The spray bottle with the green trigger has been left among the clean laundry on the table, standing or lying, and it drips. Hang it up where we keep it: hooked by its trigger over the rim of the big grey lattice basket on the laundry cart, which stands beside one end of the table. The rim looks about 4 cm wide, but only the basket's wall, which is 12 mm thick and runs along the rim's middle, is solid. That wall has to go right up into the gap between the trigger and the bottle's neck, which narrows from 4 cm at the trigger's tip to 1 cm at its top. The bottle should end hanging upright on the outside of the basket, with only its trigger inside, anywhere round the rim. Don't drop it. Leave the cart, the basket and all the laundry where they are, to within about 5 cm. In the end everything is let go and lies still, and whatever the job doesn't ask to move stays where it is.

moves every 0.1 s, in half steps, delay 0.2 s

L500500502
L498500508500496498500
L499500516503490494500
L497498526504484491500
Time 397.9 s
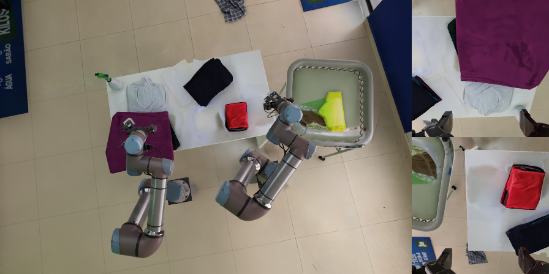C579 R569871365492587549402502482087 L388874332490588546402498482087

L495498538507476487500
L492498549507468483500
L490498563510462480500
L485500575510454478500
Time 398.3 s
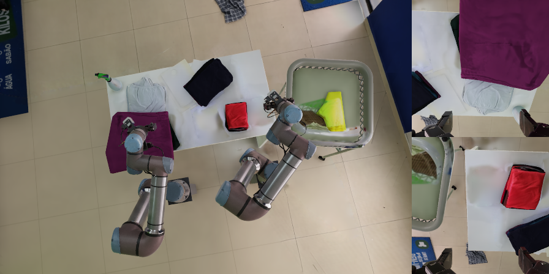C579 R569871365492587549402502482087 L388874336490588546403502475087

L482500584513448474500
L478504593514442470500
L474506603517436467500
L468510610517432463500
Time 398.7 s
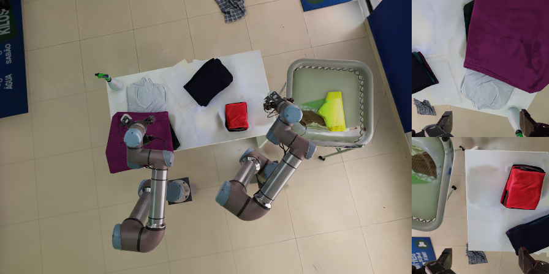C579 R569871365492587549402502482087 L386874343489587548409511460087

L463516617518428459500
L456520622521424457500
L449526627521420453500
L442532629524416452500
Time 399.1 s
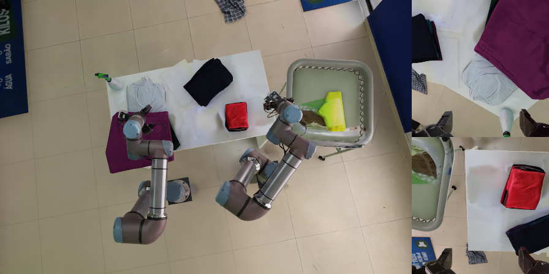C579 R569871365492587549402502482087 L383875356488585551426527438087

L436540630524414450500
L428546631524412448500
L421554631527412444500
L414560628528410442500
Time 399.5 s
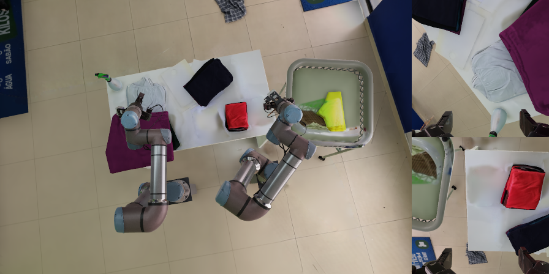C579 R569871365492587549402502482087 L376879371487583554458545421087

L408566625530410443500
L403574622530410441500
L398580617530410441500
L393586609530412439500
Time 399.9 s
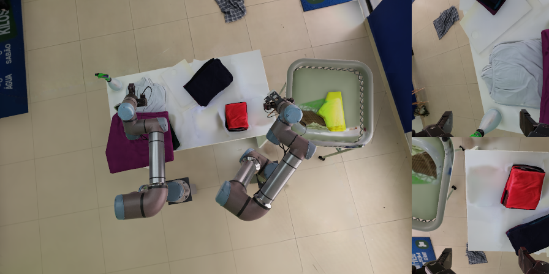C579 R569871365492587549402502482087 L365887389484580559506560420087

L390592603530412439500
L388596594532414439500
L385600586532416439500
L385604575532418439500
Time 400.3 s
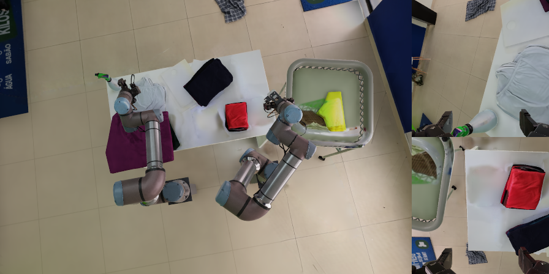C579 R569871365492587549402502482087 L352898402482576562549562438087

L385606567532420441500
L387608557532424441500
L388608549532426443500
L392608540533430445500
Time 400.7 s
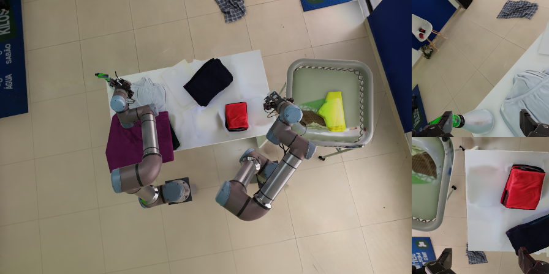C579 R569871365492587549402502482087 L339910411478573565579552468087

L396606533531434447500
L401604526530438451500
L407598518530442453500
L414594514527446456500
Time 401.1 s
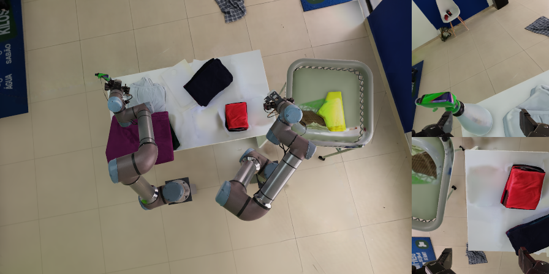C579 R569871365492587549402502482087 L328922415476570567593536496087

L421588509526452460500
L430580505523456464500
L436572502521462467500
L445562499518468471500
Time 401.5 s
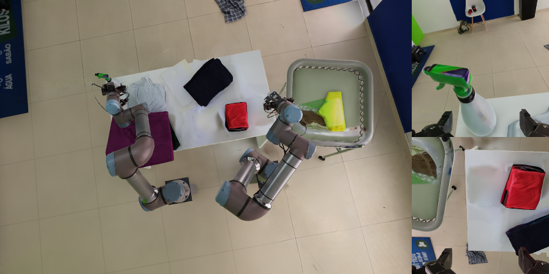C579 R569871365492587549402502482087 L317933417473567569596518521087

L455552499515474476500
L464542499512478480500
L474530499509484485500
L484520499506490491500
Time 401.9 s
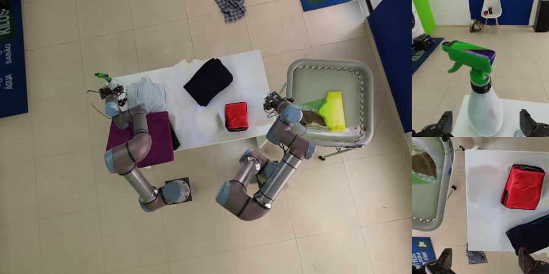C579 R569871365492587549402502482087 L311941417471565570594504535087

L490510500505494495500
L494506501
L496502499
hold
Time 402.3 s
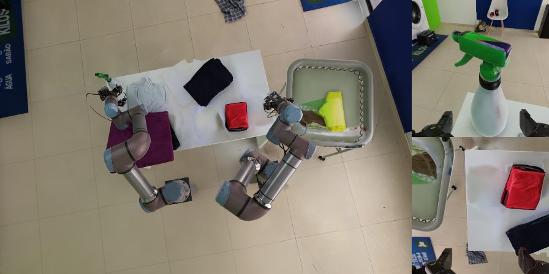C579 R569871365492587549402502482087 L308944417470564571592498540087

hold
hold
hold
hold
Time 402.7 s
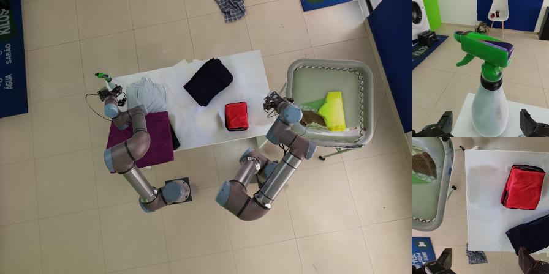C579 R569871365492587549402502482087 L308944417470564571591498541087

R503502496503484496500 L501506506498504500500
R503506493505470493500 L502512511498506500500
R506510489510456492500 L501516515498508500500
R507512487511446488500 L500518518500510500500
R507512487513440488500 L500520520500510500500
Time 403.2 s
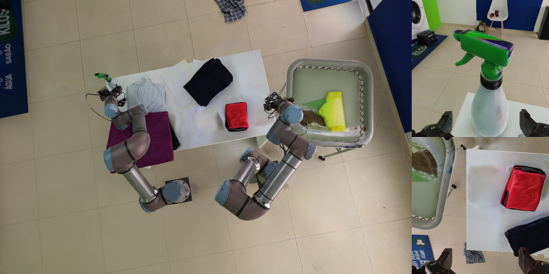C579 R569871364490587549403504474087 L308945417471564571592498539087

R507512487513438486500 L500522520500510502500
R507512485513438486500 L500520522500510502500
R507512485515438487500 L500520522500512502500
R507512485515438487500 L500520522500512500500
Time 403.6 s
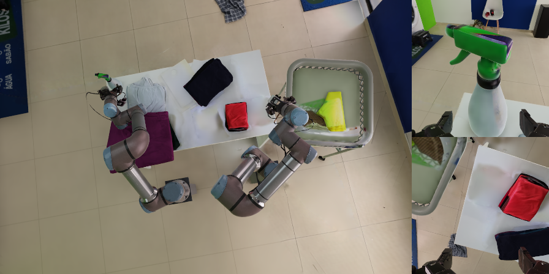C579 R570872363482585550413510452087 L308947419474564572593498535087

R507512485514436489500 L500520520502510500500
R507512485514436489500 L500522520500510500500
R507510485513436486500 L500522520500510500500
R509512485513436486500 L500520522500508500500
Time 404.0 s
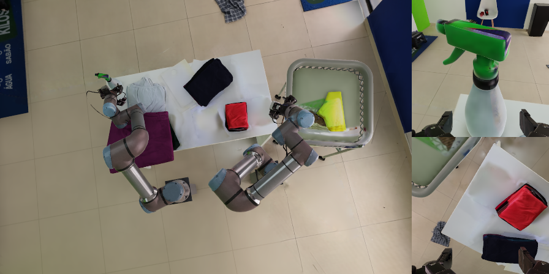C579 R571874361475583549427517434087 L308950422477564573595498532087

R509512485513436486500 L498520522
R509512485513438486500 L495520524
R509512485515438487500 L495520524
R507512485514438489500 L495518524
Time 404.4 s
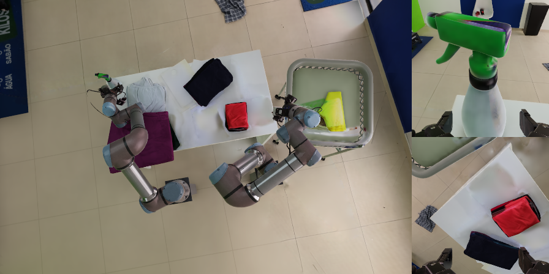C579 R572875359467583546448524418087 L308952424479564574596498528087

R507510485514438489500 L495518524
R507508487510452490500 L497514518
R507508487510454490500 L499514518
R506508489508456491500 L499512518
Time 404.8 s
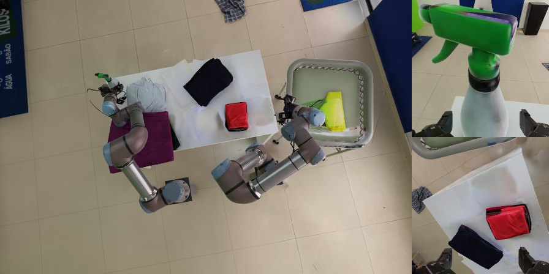C579 R572877357459582540475532409087 L307955427480564574596498528087

R506508489508460491500 L499510516
R506508491508460491500 L497510516
R506508491508462491500 L497510516
R506506491507462493500 L497510516
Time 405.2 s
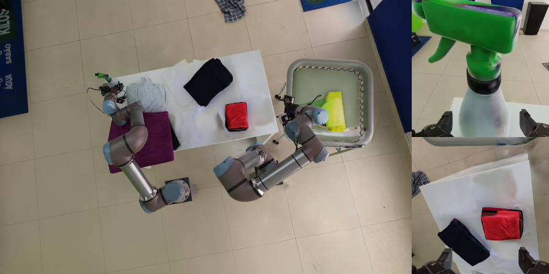C579 R573878356456582536490536407087 L307956428480564574596498528087

R505506493505468493500 L497510514
R503504493505470493500 L500508512
R503506493505470493500 L500508512
R503506493505470495500 L500508510
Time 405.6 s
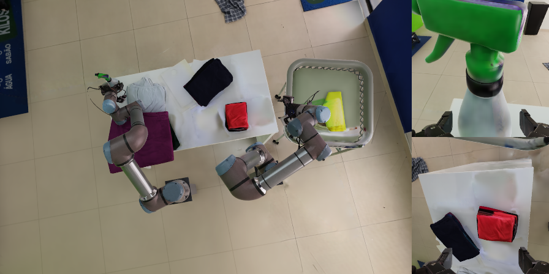C579 R574879355453583531507539408087 L306957430480564574596498528087

R503506493505472495500 L500508510
R503504493505476495500 L500506508
R503504494505478495500 L500504508
R503504494505478495500 L498504508
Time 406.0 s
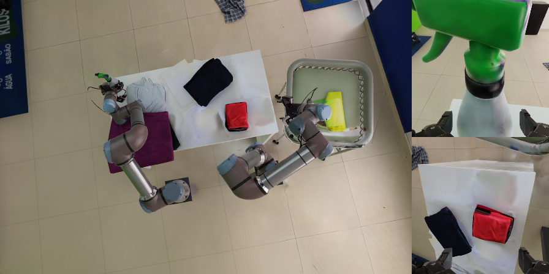C579 R574880354452583528519541411087 L306958431480564574596498528087

R503504494505478495500 L498504508
R503504494505476495500 L498504508
R503504493505476495500 L500504508
R503502494505480497500 L501502506
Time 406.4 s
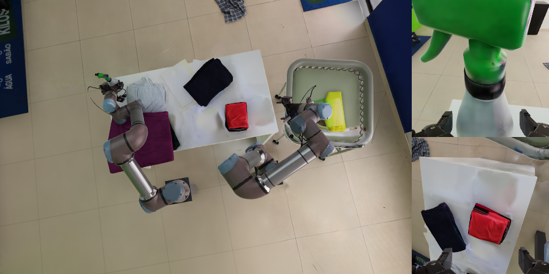C579 R574880353451584525527542413087 L306959432480564574596498528087

R503504494505480497500 L501502506
R503504494505480497500 L501502506
R503504494503478496500 L501502506
R503504494503476494500 L501502506
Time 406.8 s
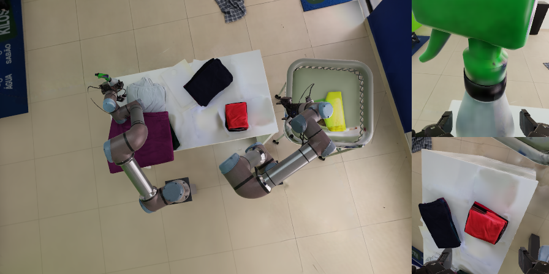C579 R575881353451584522536543417087 L306959432480564574596498528087

R503504494505476495500 L501504504
R503504494503480494500 L499502504
R503502496503486496500 L500502502500500500460
R502500498502492498500 L500500502500500500460
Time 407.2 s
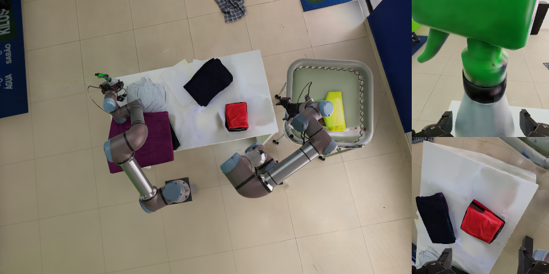C579 R575881352450585519543544421087 L306960433480564574596498528087

L500500502500500500460
hold
L502500500500500500460
L502500500500500500460
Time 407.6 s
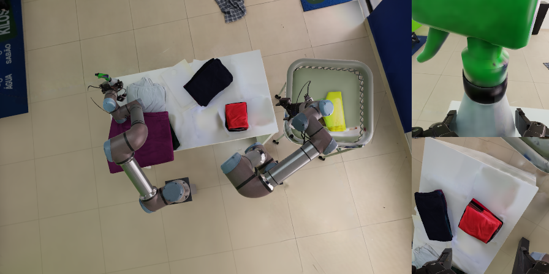C579 R575881352450585518547544424087 L305960433480564574596498528076

L502500500500500500460
L502500500500500500460
hold
hold
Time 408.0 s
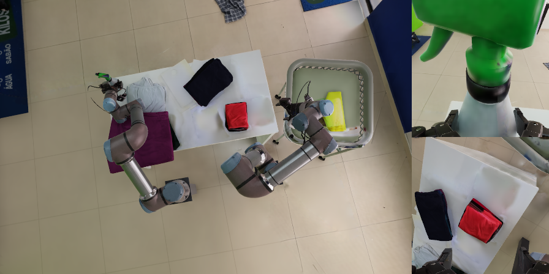C579 R576881352450585518547544424087 L306960433480564574596498528074

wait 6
L498482498
L497462495
L497428495
L496396497
L496372499
L496358499
L498348502
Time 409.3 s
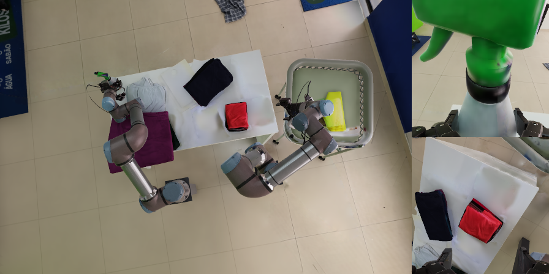C579 R576881352450585518547544424087 L306954433480564574596498528074

L498342502
L498376500
L498412500
L498446500
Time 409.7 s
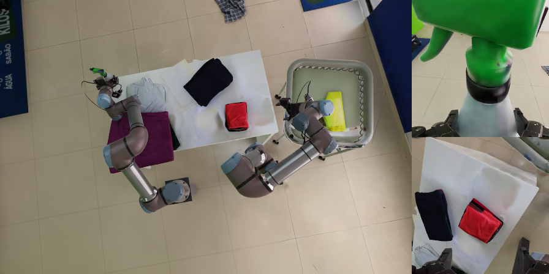C579 R576881352450585518547544424087 L306936433480564574596498528074

L498468502
L498480502
L498486502
L498492502
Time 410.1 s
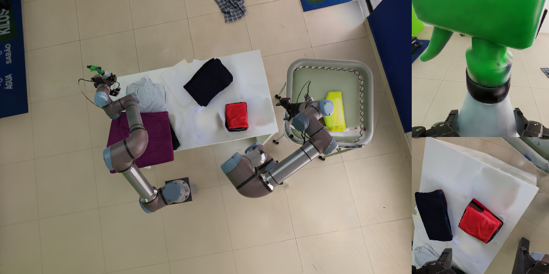C579 R576881352450585518547544424087 L306930433480564574596498528074

hold
hold
L500504500
L500506500
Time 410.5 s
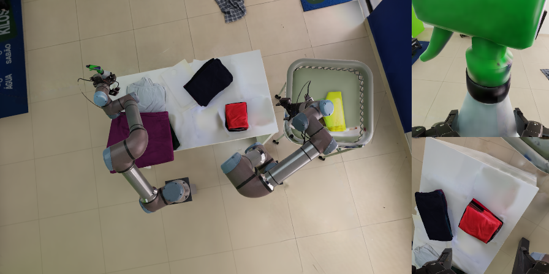C579 R576881352450585518547544424087 L305928433480564574596498528074

L500506500
L515506507500504500490
L558506528495514503490
L627506558491530506490
L715508589486548509490
L693504578488542508490
L765496593486558511490
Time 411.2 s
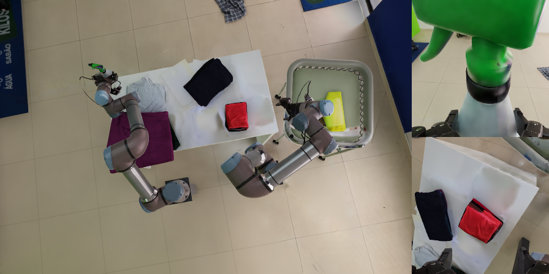C579 R576881352450585518547544424087 L314929437484565574598500521074

L707498569488544510490
L791496577485562515490
L729496557487550512490
L825494559485570515490
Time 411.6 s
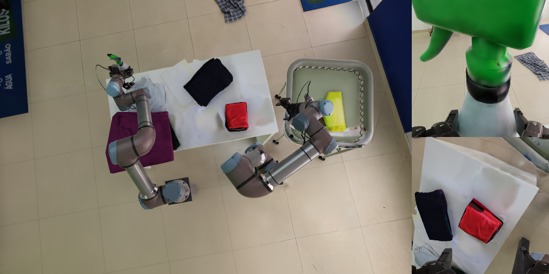C579 R576881352450585518547544424087 L338929446496568573600504502074

L757494542487556512490
L856492533486578518490
L782492518489560514490
L714494509492546511490
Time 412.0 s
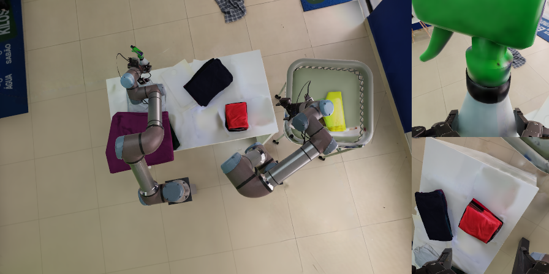C579 R576881352450585518547544424087 L371929454509573568597509477074

L795492491491564515490
L733492488492552511490
L855490457490580518490
L785490460491564515490
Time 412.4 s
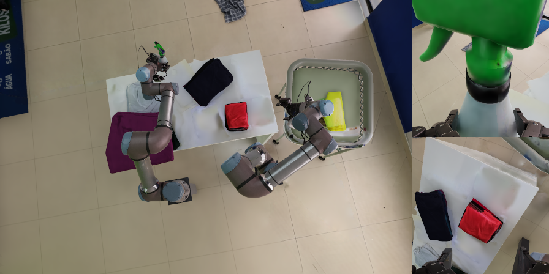C579 R576881352450585518547544424087 L404929455521576561588513454074

L719492463494550511490
L796488425493570515490
L730490437496554511490
L837486383493582515490
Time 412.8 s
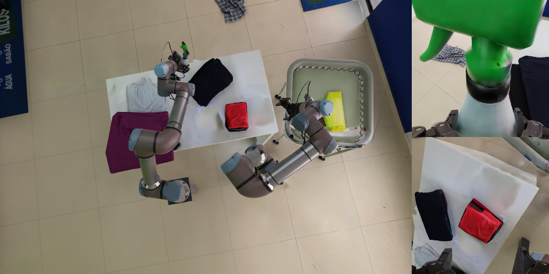C579 R576881352450585518547544424087 L438928452531580551571516432074

L768488400495566513490
L704490418496550509490
L762486370495570513490
L702488393496554509490
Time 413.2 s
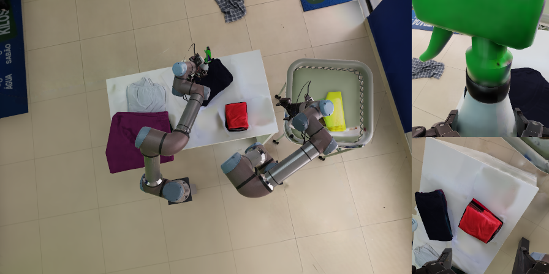C579 R576881352450585518547544424087 L475927440540583538546517413074

L782484327495580513490
L721486358498564510490
L769482300498582512490
L704486340498562510490
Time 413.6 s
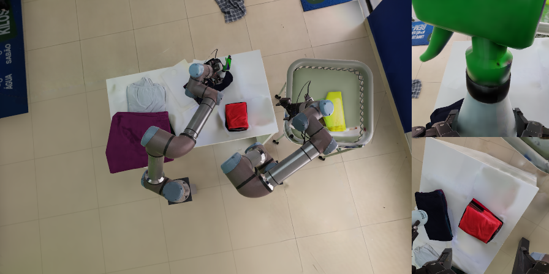C579 R576881352450585518547544424087 L503926425545586525520517404074

L735482289498576512490
L675486337498558508490
L693482295498570510490
L641486342499552506490
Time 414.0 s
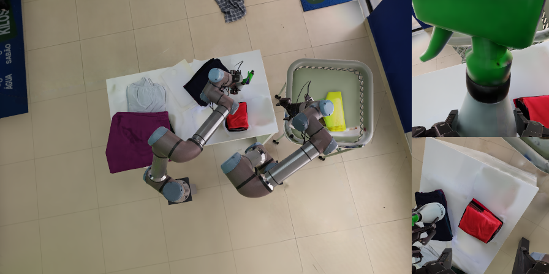C579 R576881352450585518547544424087 L530924404546588511491517402074

L651484313498560508490
L644484304498562508490
L631484308499560506490
L605486339499550506490
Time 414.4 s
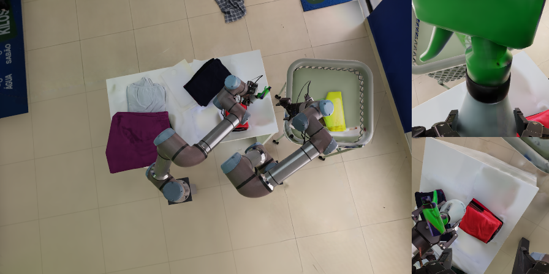C579 R576881352450585518547544424087 L547923385545589501470516406074

L569488387499534504490
L540492432500520502490
L521494463500510500490
L510494482
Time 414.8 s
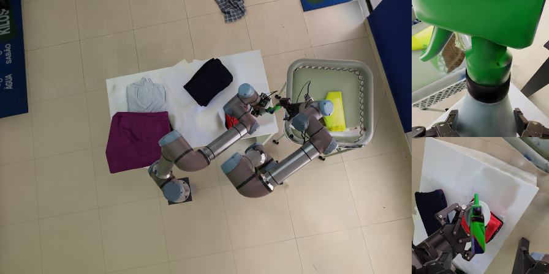C579 R576881352450585518547544424087 L560922366542590491450514414074

L504496491
L501496494
L501498496
hold
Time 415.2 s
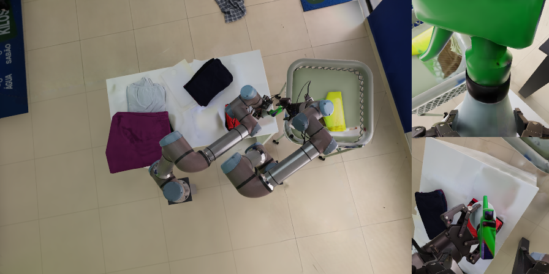C579 R576881352450585518547544424087 L562921363541590490448514416074

hold
hold
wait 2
R496512499500500500467
R492522498500500500467
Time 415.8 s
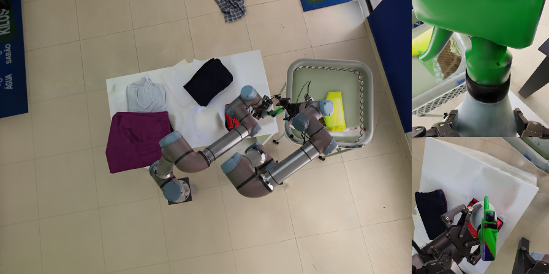C579 R576881352450585518547544424087 L562921363542590490448514416074

R490530498500500500467
R490532500
R490532500500500500475
R490532500500500500492
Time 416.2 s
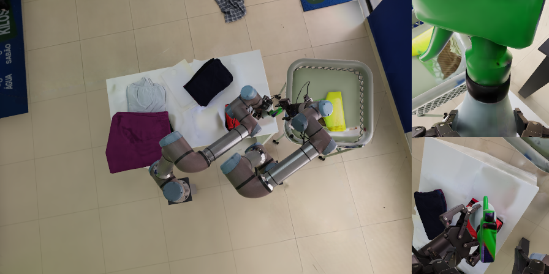C579 R575883352450585518547544424070 L562921363541590490448514416074

R490530500
R492524500
R492522500
R491518502
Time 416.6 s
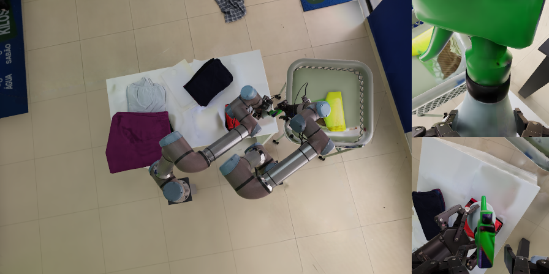C579 R574887352450585518547544424054 L562921363541590490448514416074

R491518502
R491516502
R493516503
R493514503
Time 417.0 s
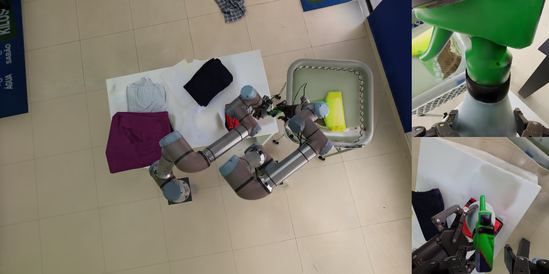C579 R573889352450585518547544424054 L562921363541590490448514416074

R493512503
R493512503
R493510503
R496510501
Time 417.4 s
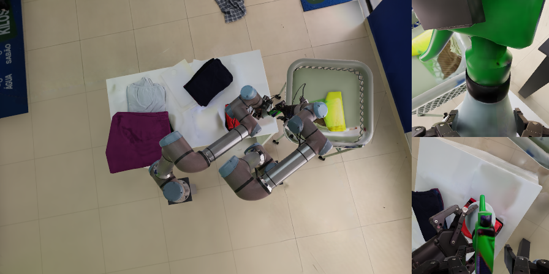C579 R572891352450585518547544424054 L562921363542590490448514416074

R496508501
R496508501
R496508501
R496508501
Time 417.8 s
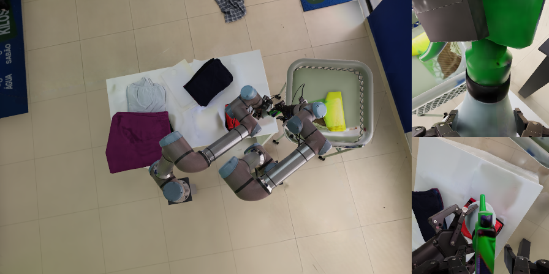C579 R571892352450585518547544424054 L562921363541590490448514416074

R496508501
R496508501
R496508501
R496508501
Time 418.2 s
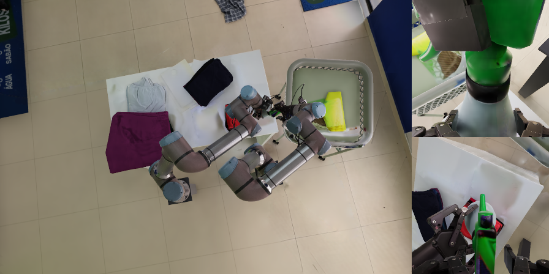C579 R571893352450585518547544424054 L562921363541590490448514416074

R496508501
R498506502500500500460
R498504502500500500460
R500502502500500500460
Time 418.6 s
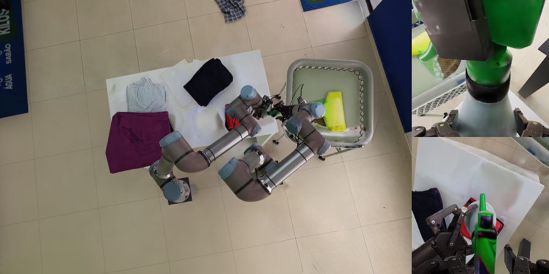C579 R570894352450585518547544424054 L562921363541590490448514416074

hold
R500502500500500500460
R500502500500500500471
R500502500500500500472
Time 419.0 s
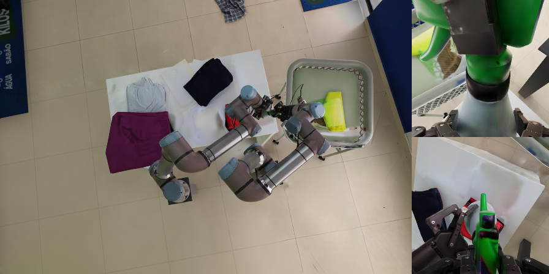C579 R570894353450585518547544424027 L562921363541590490448514416074

R500502500500500500472
R500500500500500500472
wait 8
L500500498500500500514
L500500498500500500514
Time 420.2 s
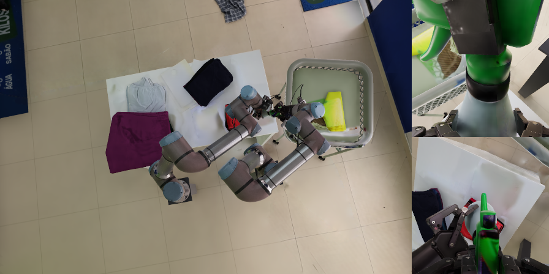C579 R570894353450585518547544424027 L562921363541590490448514416074

L500500500500500500514
L500500500500500500514
L500500500500500500514
R500500500500500500473
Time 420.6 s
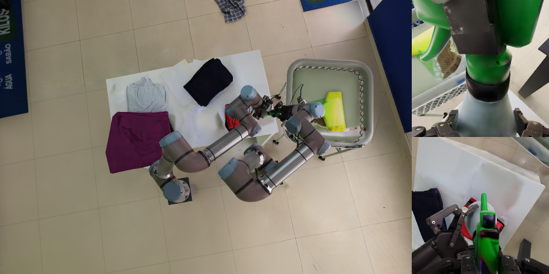C579 R570894353450585518547544424027 L562921363542590490448514416080

R500500500500500500473
R500500500500500500473
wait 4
L489476502
L476450506
L466424508
L459400512
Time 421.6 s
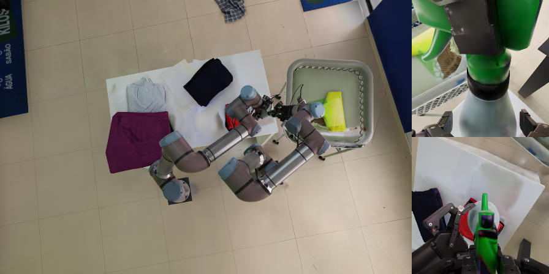C579 R570894353450585518547544424026 L562921363541591489448514416087

L455392514
L453388513
L463412511
L474436507
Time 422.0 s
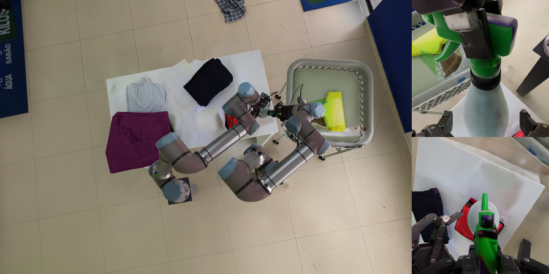C579 R570894353450585518547544424026 L557910364541591489448514416087

L485460503
L491476502
L496486501
L500496500
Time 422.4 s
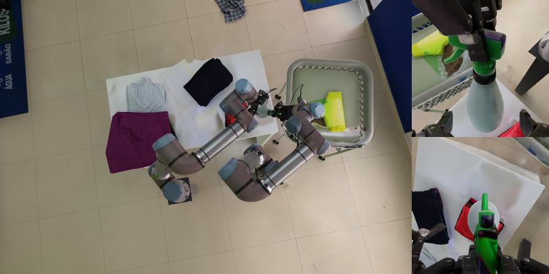C579 R570894353450585518547544424026 L553903365541591489448514416087

hold
L504506499
L504506499
L502508498
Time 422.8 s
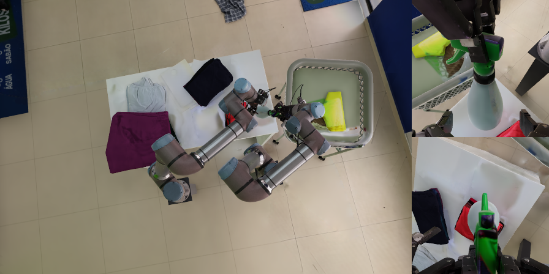C579 R570894353450585518547544424026 L553901365541590490448514416087

L502508498
L502508498
L500506500
L500504500
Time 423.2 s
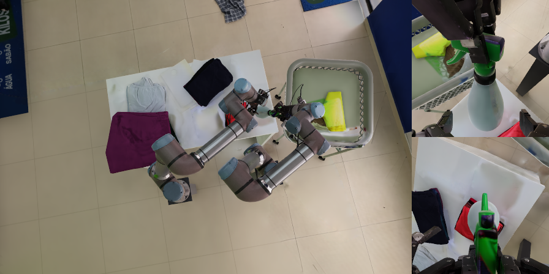C579 R570894353450585518547544424026 L553901365542590490448515416087

hold
hold
hold
hold
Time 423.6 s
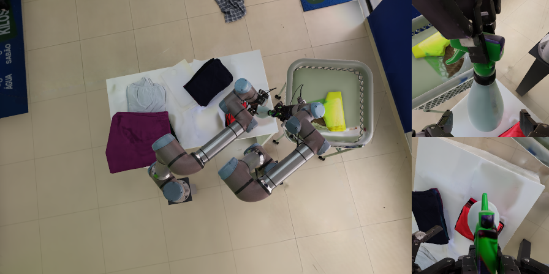C579 R570894353450585518547544424026 L553902365541590489448514416087

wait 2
R508504500500498498490
R531512498501492494490
R568526497501486486490
R613542494500476478490
R660558486500468469490
R703572474497458463490
R740584459494450458490
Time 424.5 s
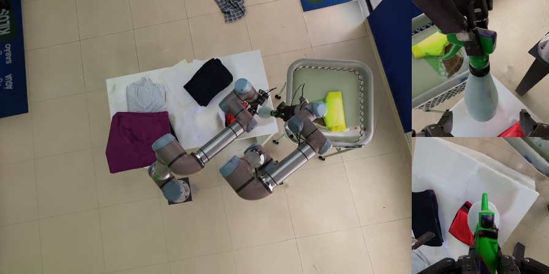C579 R577897352453587516553542427026 L553902365541590489448514416087

R695566463494458466490
R714572448490454466490
R732576429486448467490
R687560439487458473490
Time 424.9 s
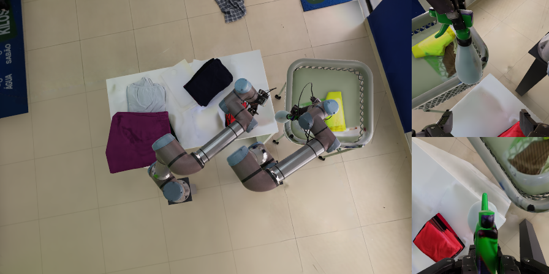C579 R604907348467594506573530439026 L553902365541590489448514416087

R710566419483452472490
R724570399478448475490
R680554415481460480490
R693558397477456481490
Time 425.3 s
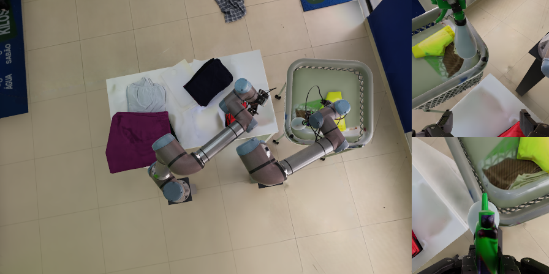C579 R626914341477597496586519452026 L553902365541590490448514416087

R694558381472454484490
R701560366468452486490
R695558359465452489490
R674550363467456493490
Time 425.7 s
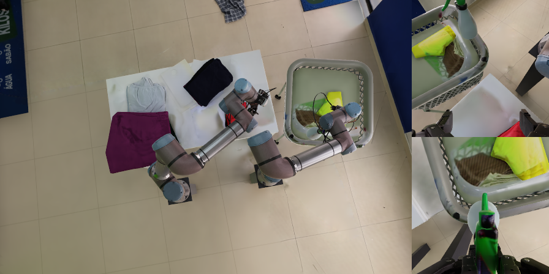C579 R652922327488598482595506470026 L553902365541590490448514416087

R642540381472464497490
R604530408478474500490
R567518440486484499490
R538510463492490500490
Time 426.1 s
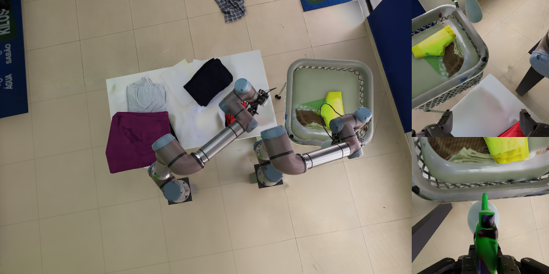C579 R672928312495595468599501487026 L553902365541590490448514416087

R520504480496494499490
R510502490
R507500495
R503500496
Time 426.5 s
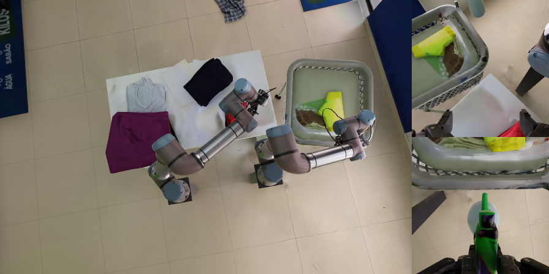C579 R676930308496593465600500491026 L553902365541590490448514416087

hold
hold
hold
hold
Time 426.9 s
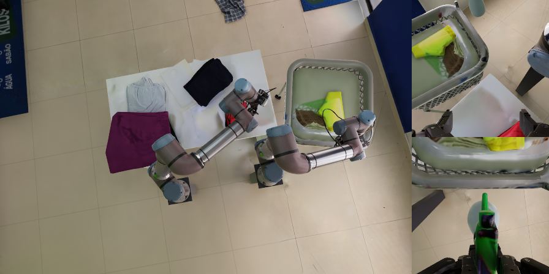C579 R676930307497593464600500491026 L553902365541590490448514416087

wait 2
R504518503
R511566504
R517630507
R515690509
R505726507
R491728504
R484690501
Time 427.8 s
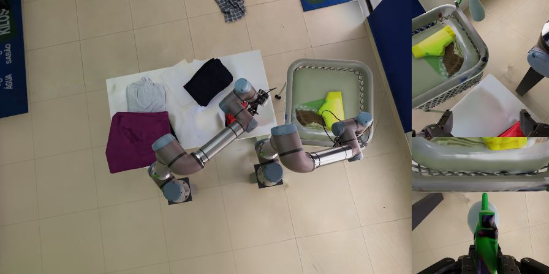C579 R679946308497593464600500491026 L553902365541590490448514416087

R484632501
R487580502
R492542500
R496520501
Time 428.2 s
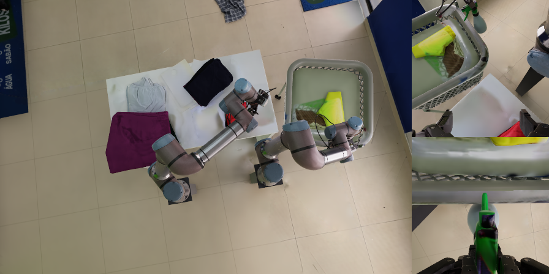C579 R677966308497593464600500491026 L553902365541590490448514416087

R498510502
R500504502
hold
hold
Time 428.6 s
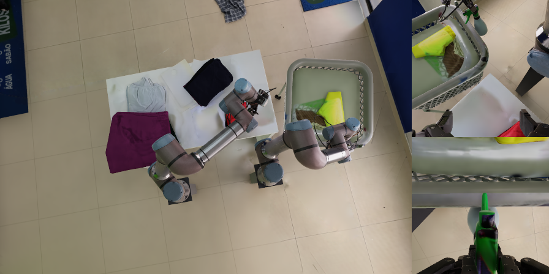C579 R677970308497593464600500491026 L553902365541590490448514416087

hold
hold
hold
hold
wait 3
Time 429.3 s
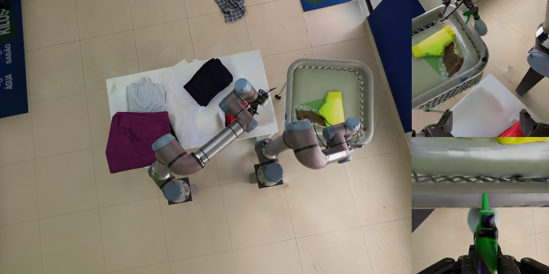C579 R677970308497593464600500491026 L553902365541590490448514416087

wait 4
R501510506
R502520513
R502530519
R502540523
R503542525
R502536523
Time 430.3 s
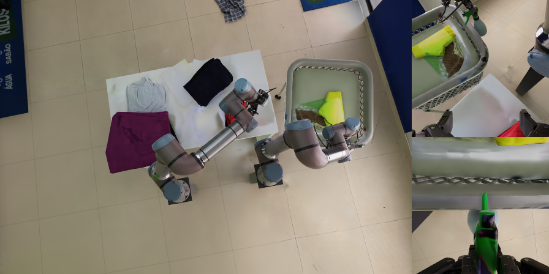C579 R677971309497593464600500491026 L553902365541590490448514416087

R502534521
R501534516
R501534515
R502534513
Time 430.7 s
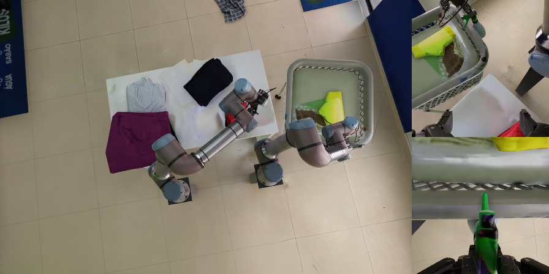C579 R677975312497593464600500491026 L553902365541590490448514416087

R500532512
R500530510
R500526510
R500524510
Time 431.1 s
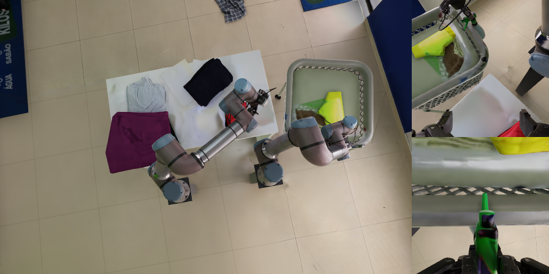C579 R677979313497593464600500491026 L553902365541590490448514416087

R500522508
R500520508
R501520506
R499516506
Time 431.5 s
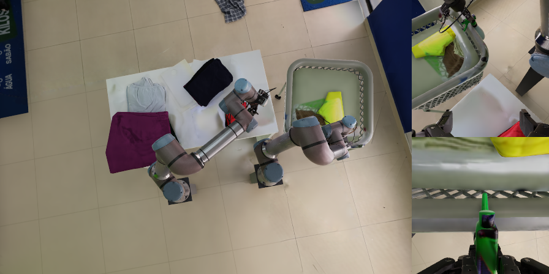C579 R678982314497593464600500491026 L553902365541590490448514416087

R499514506
R499512504
R499512504
R499512504
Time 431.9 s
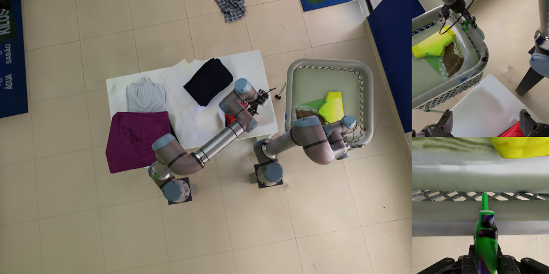C579 R678983315497593464600500491026 L553902365541590490448514416087

R499512504
R499512504
R499512504
R499512504
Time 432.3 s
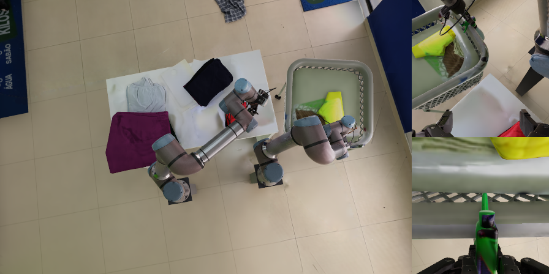C579 R678985315497593464600500491026 L553902365541590490448514416087

R499512504
R499510504
R499508504
R500508502
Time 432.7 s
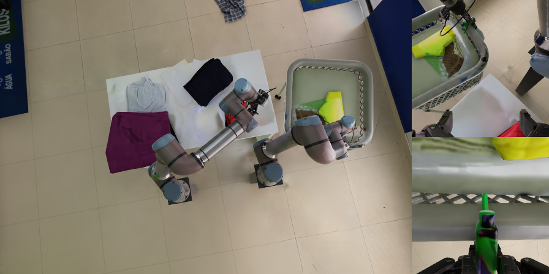C579 R678986316497593464600500491026 L553902365541590490448514416087

R500510502
R500510502
R500510502
R500506502
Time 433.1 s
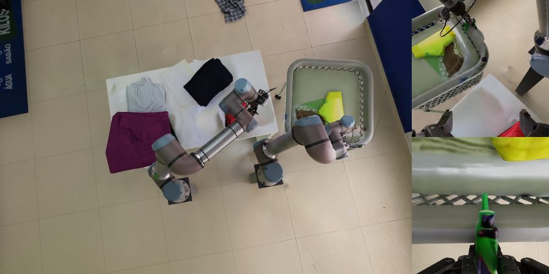C579 R678987316497593464600500491026 L553902365541590490448514416087

R500504502
hold
hold
hold
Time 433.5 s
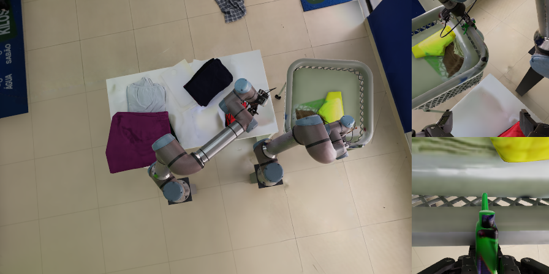C579 R678987316497593464600500491026 L553902365541590490448514416087

R498500500498500500535
R498500500498500500535
R498500500498500500535
R498500500500500500535
R500500498500500500534
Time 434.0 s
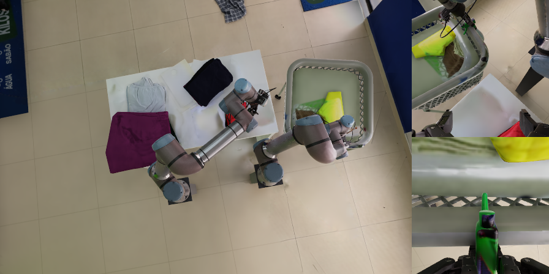C579 R678988316497593464600500491027 L553902365541590490448514416087

R500500498500500500517
hold
hold
hold
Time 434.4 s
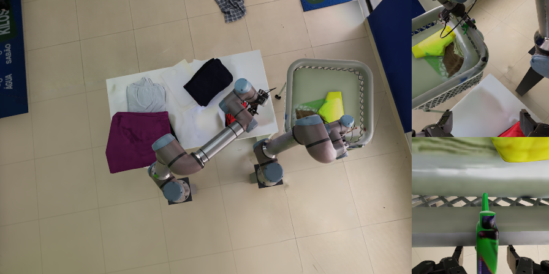C579 R677988316497593464600500491061 L553902365541590490448514416087

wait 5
R501462515
R502424529
R504388544
R506364554
R503390545
R502422533
R500454520
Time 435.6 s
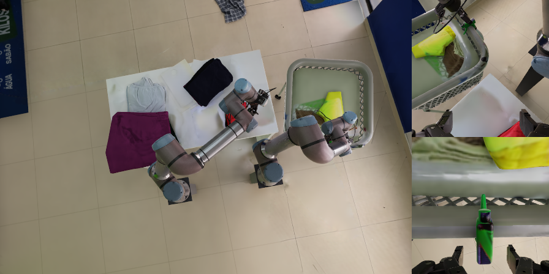C579 R678975321497593464600500491061 L553902365541590490448514416087

R500476510
R501488506
R499494504
hold
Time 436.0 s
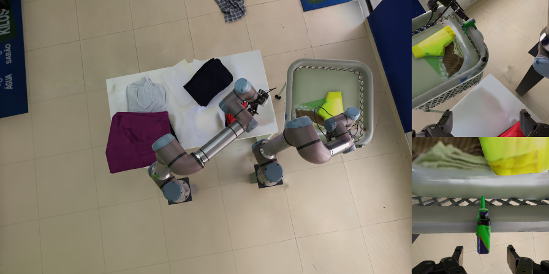C579 R678969323497593464600500491061 L553902365541590490448514416087

hold
hold
R500504498
R500504498
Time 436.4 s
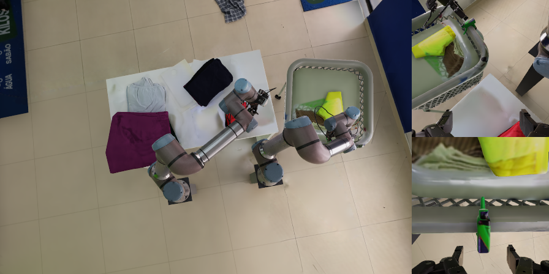C579 R678968324497593464600500491061 L553902365541590490448514416087

R500504498
R500504498
hold
hold
hold
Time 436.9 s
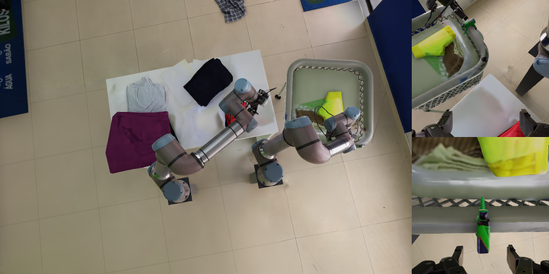C579 R678969324497593464600500491061 L553902365541590490448514416087

hold
hold
hold
hold
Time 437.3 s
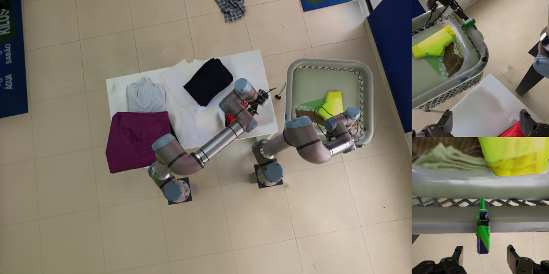C579 R678969323497593464600500491061 L553902365541590490448514416087

hold
hold
hold
hold
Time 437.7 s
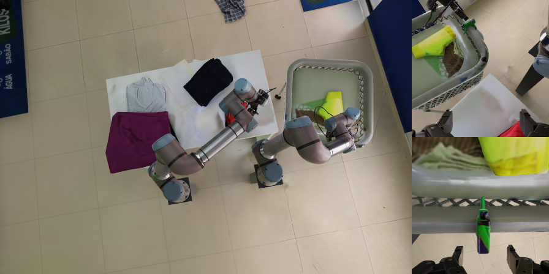C579 R678969323497593464600500491061 L553902365541590490448514416087

hold
hold
hold
hold
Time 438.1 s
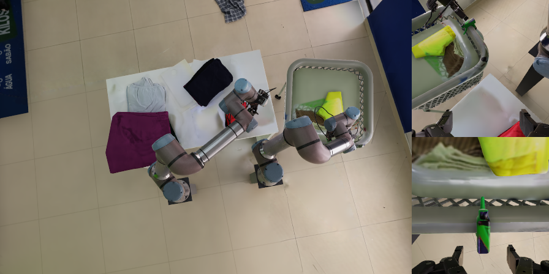C579 R678969323497593464600500491061 L553902365541590490448514416087

done
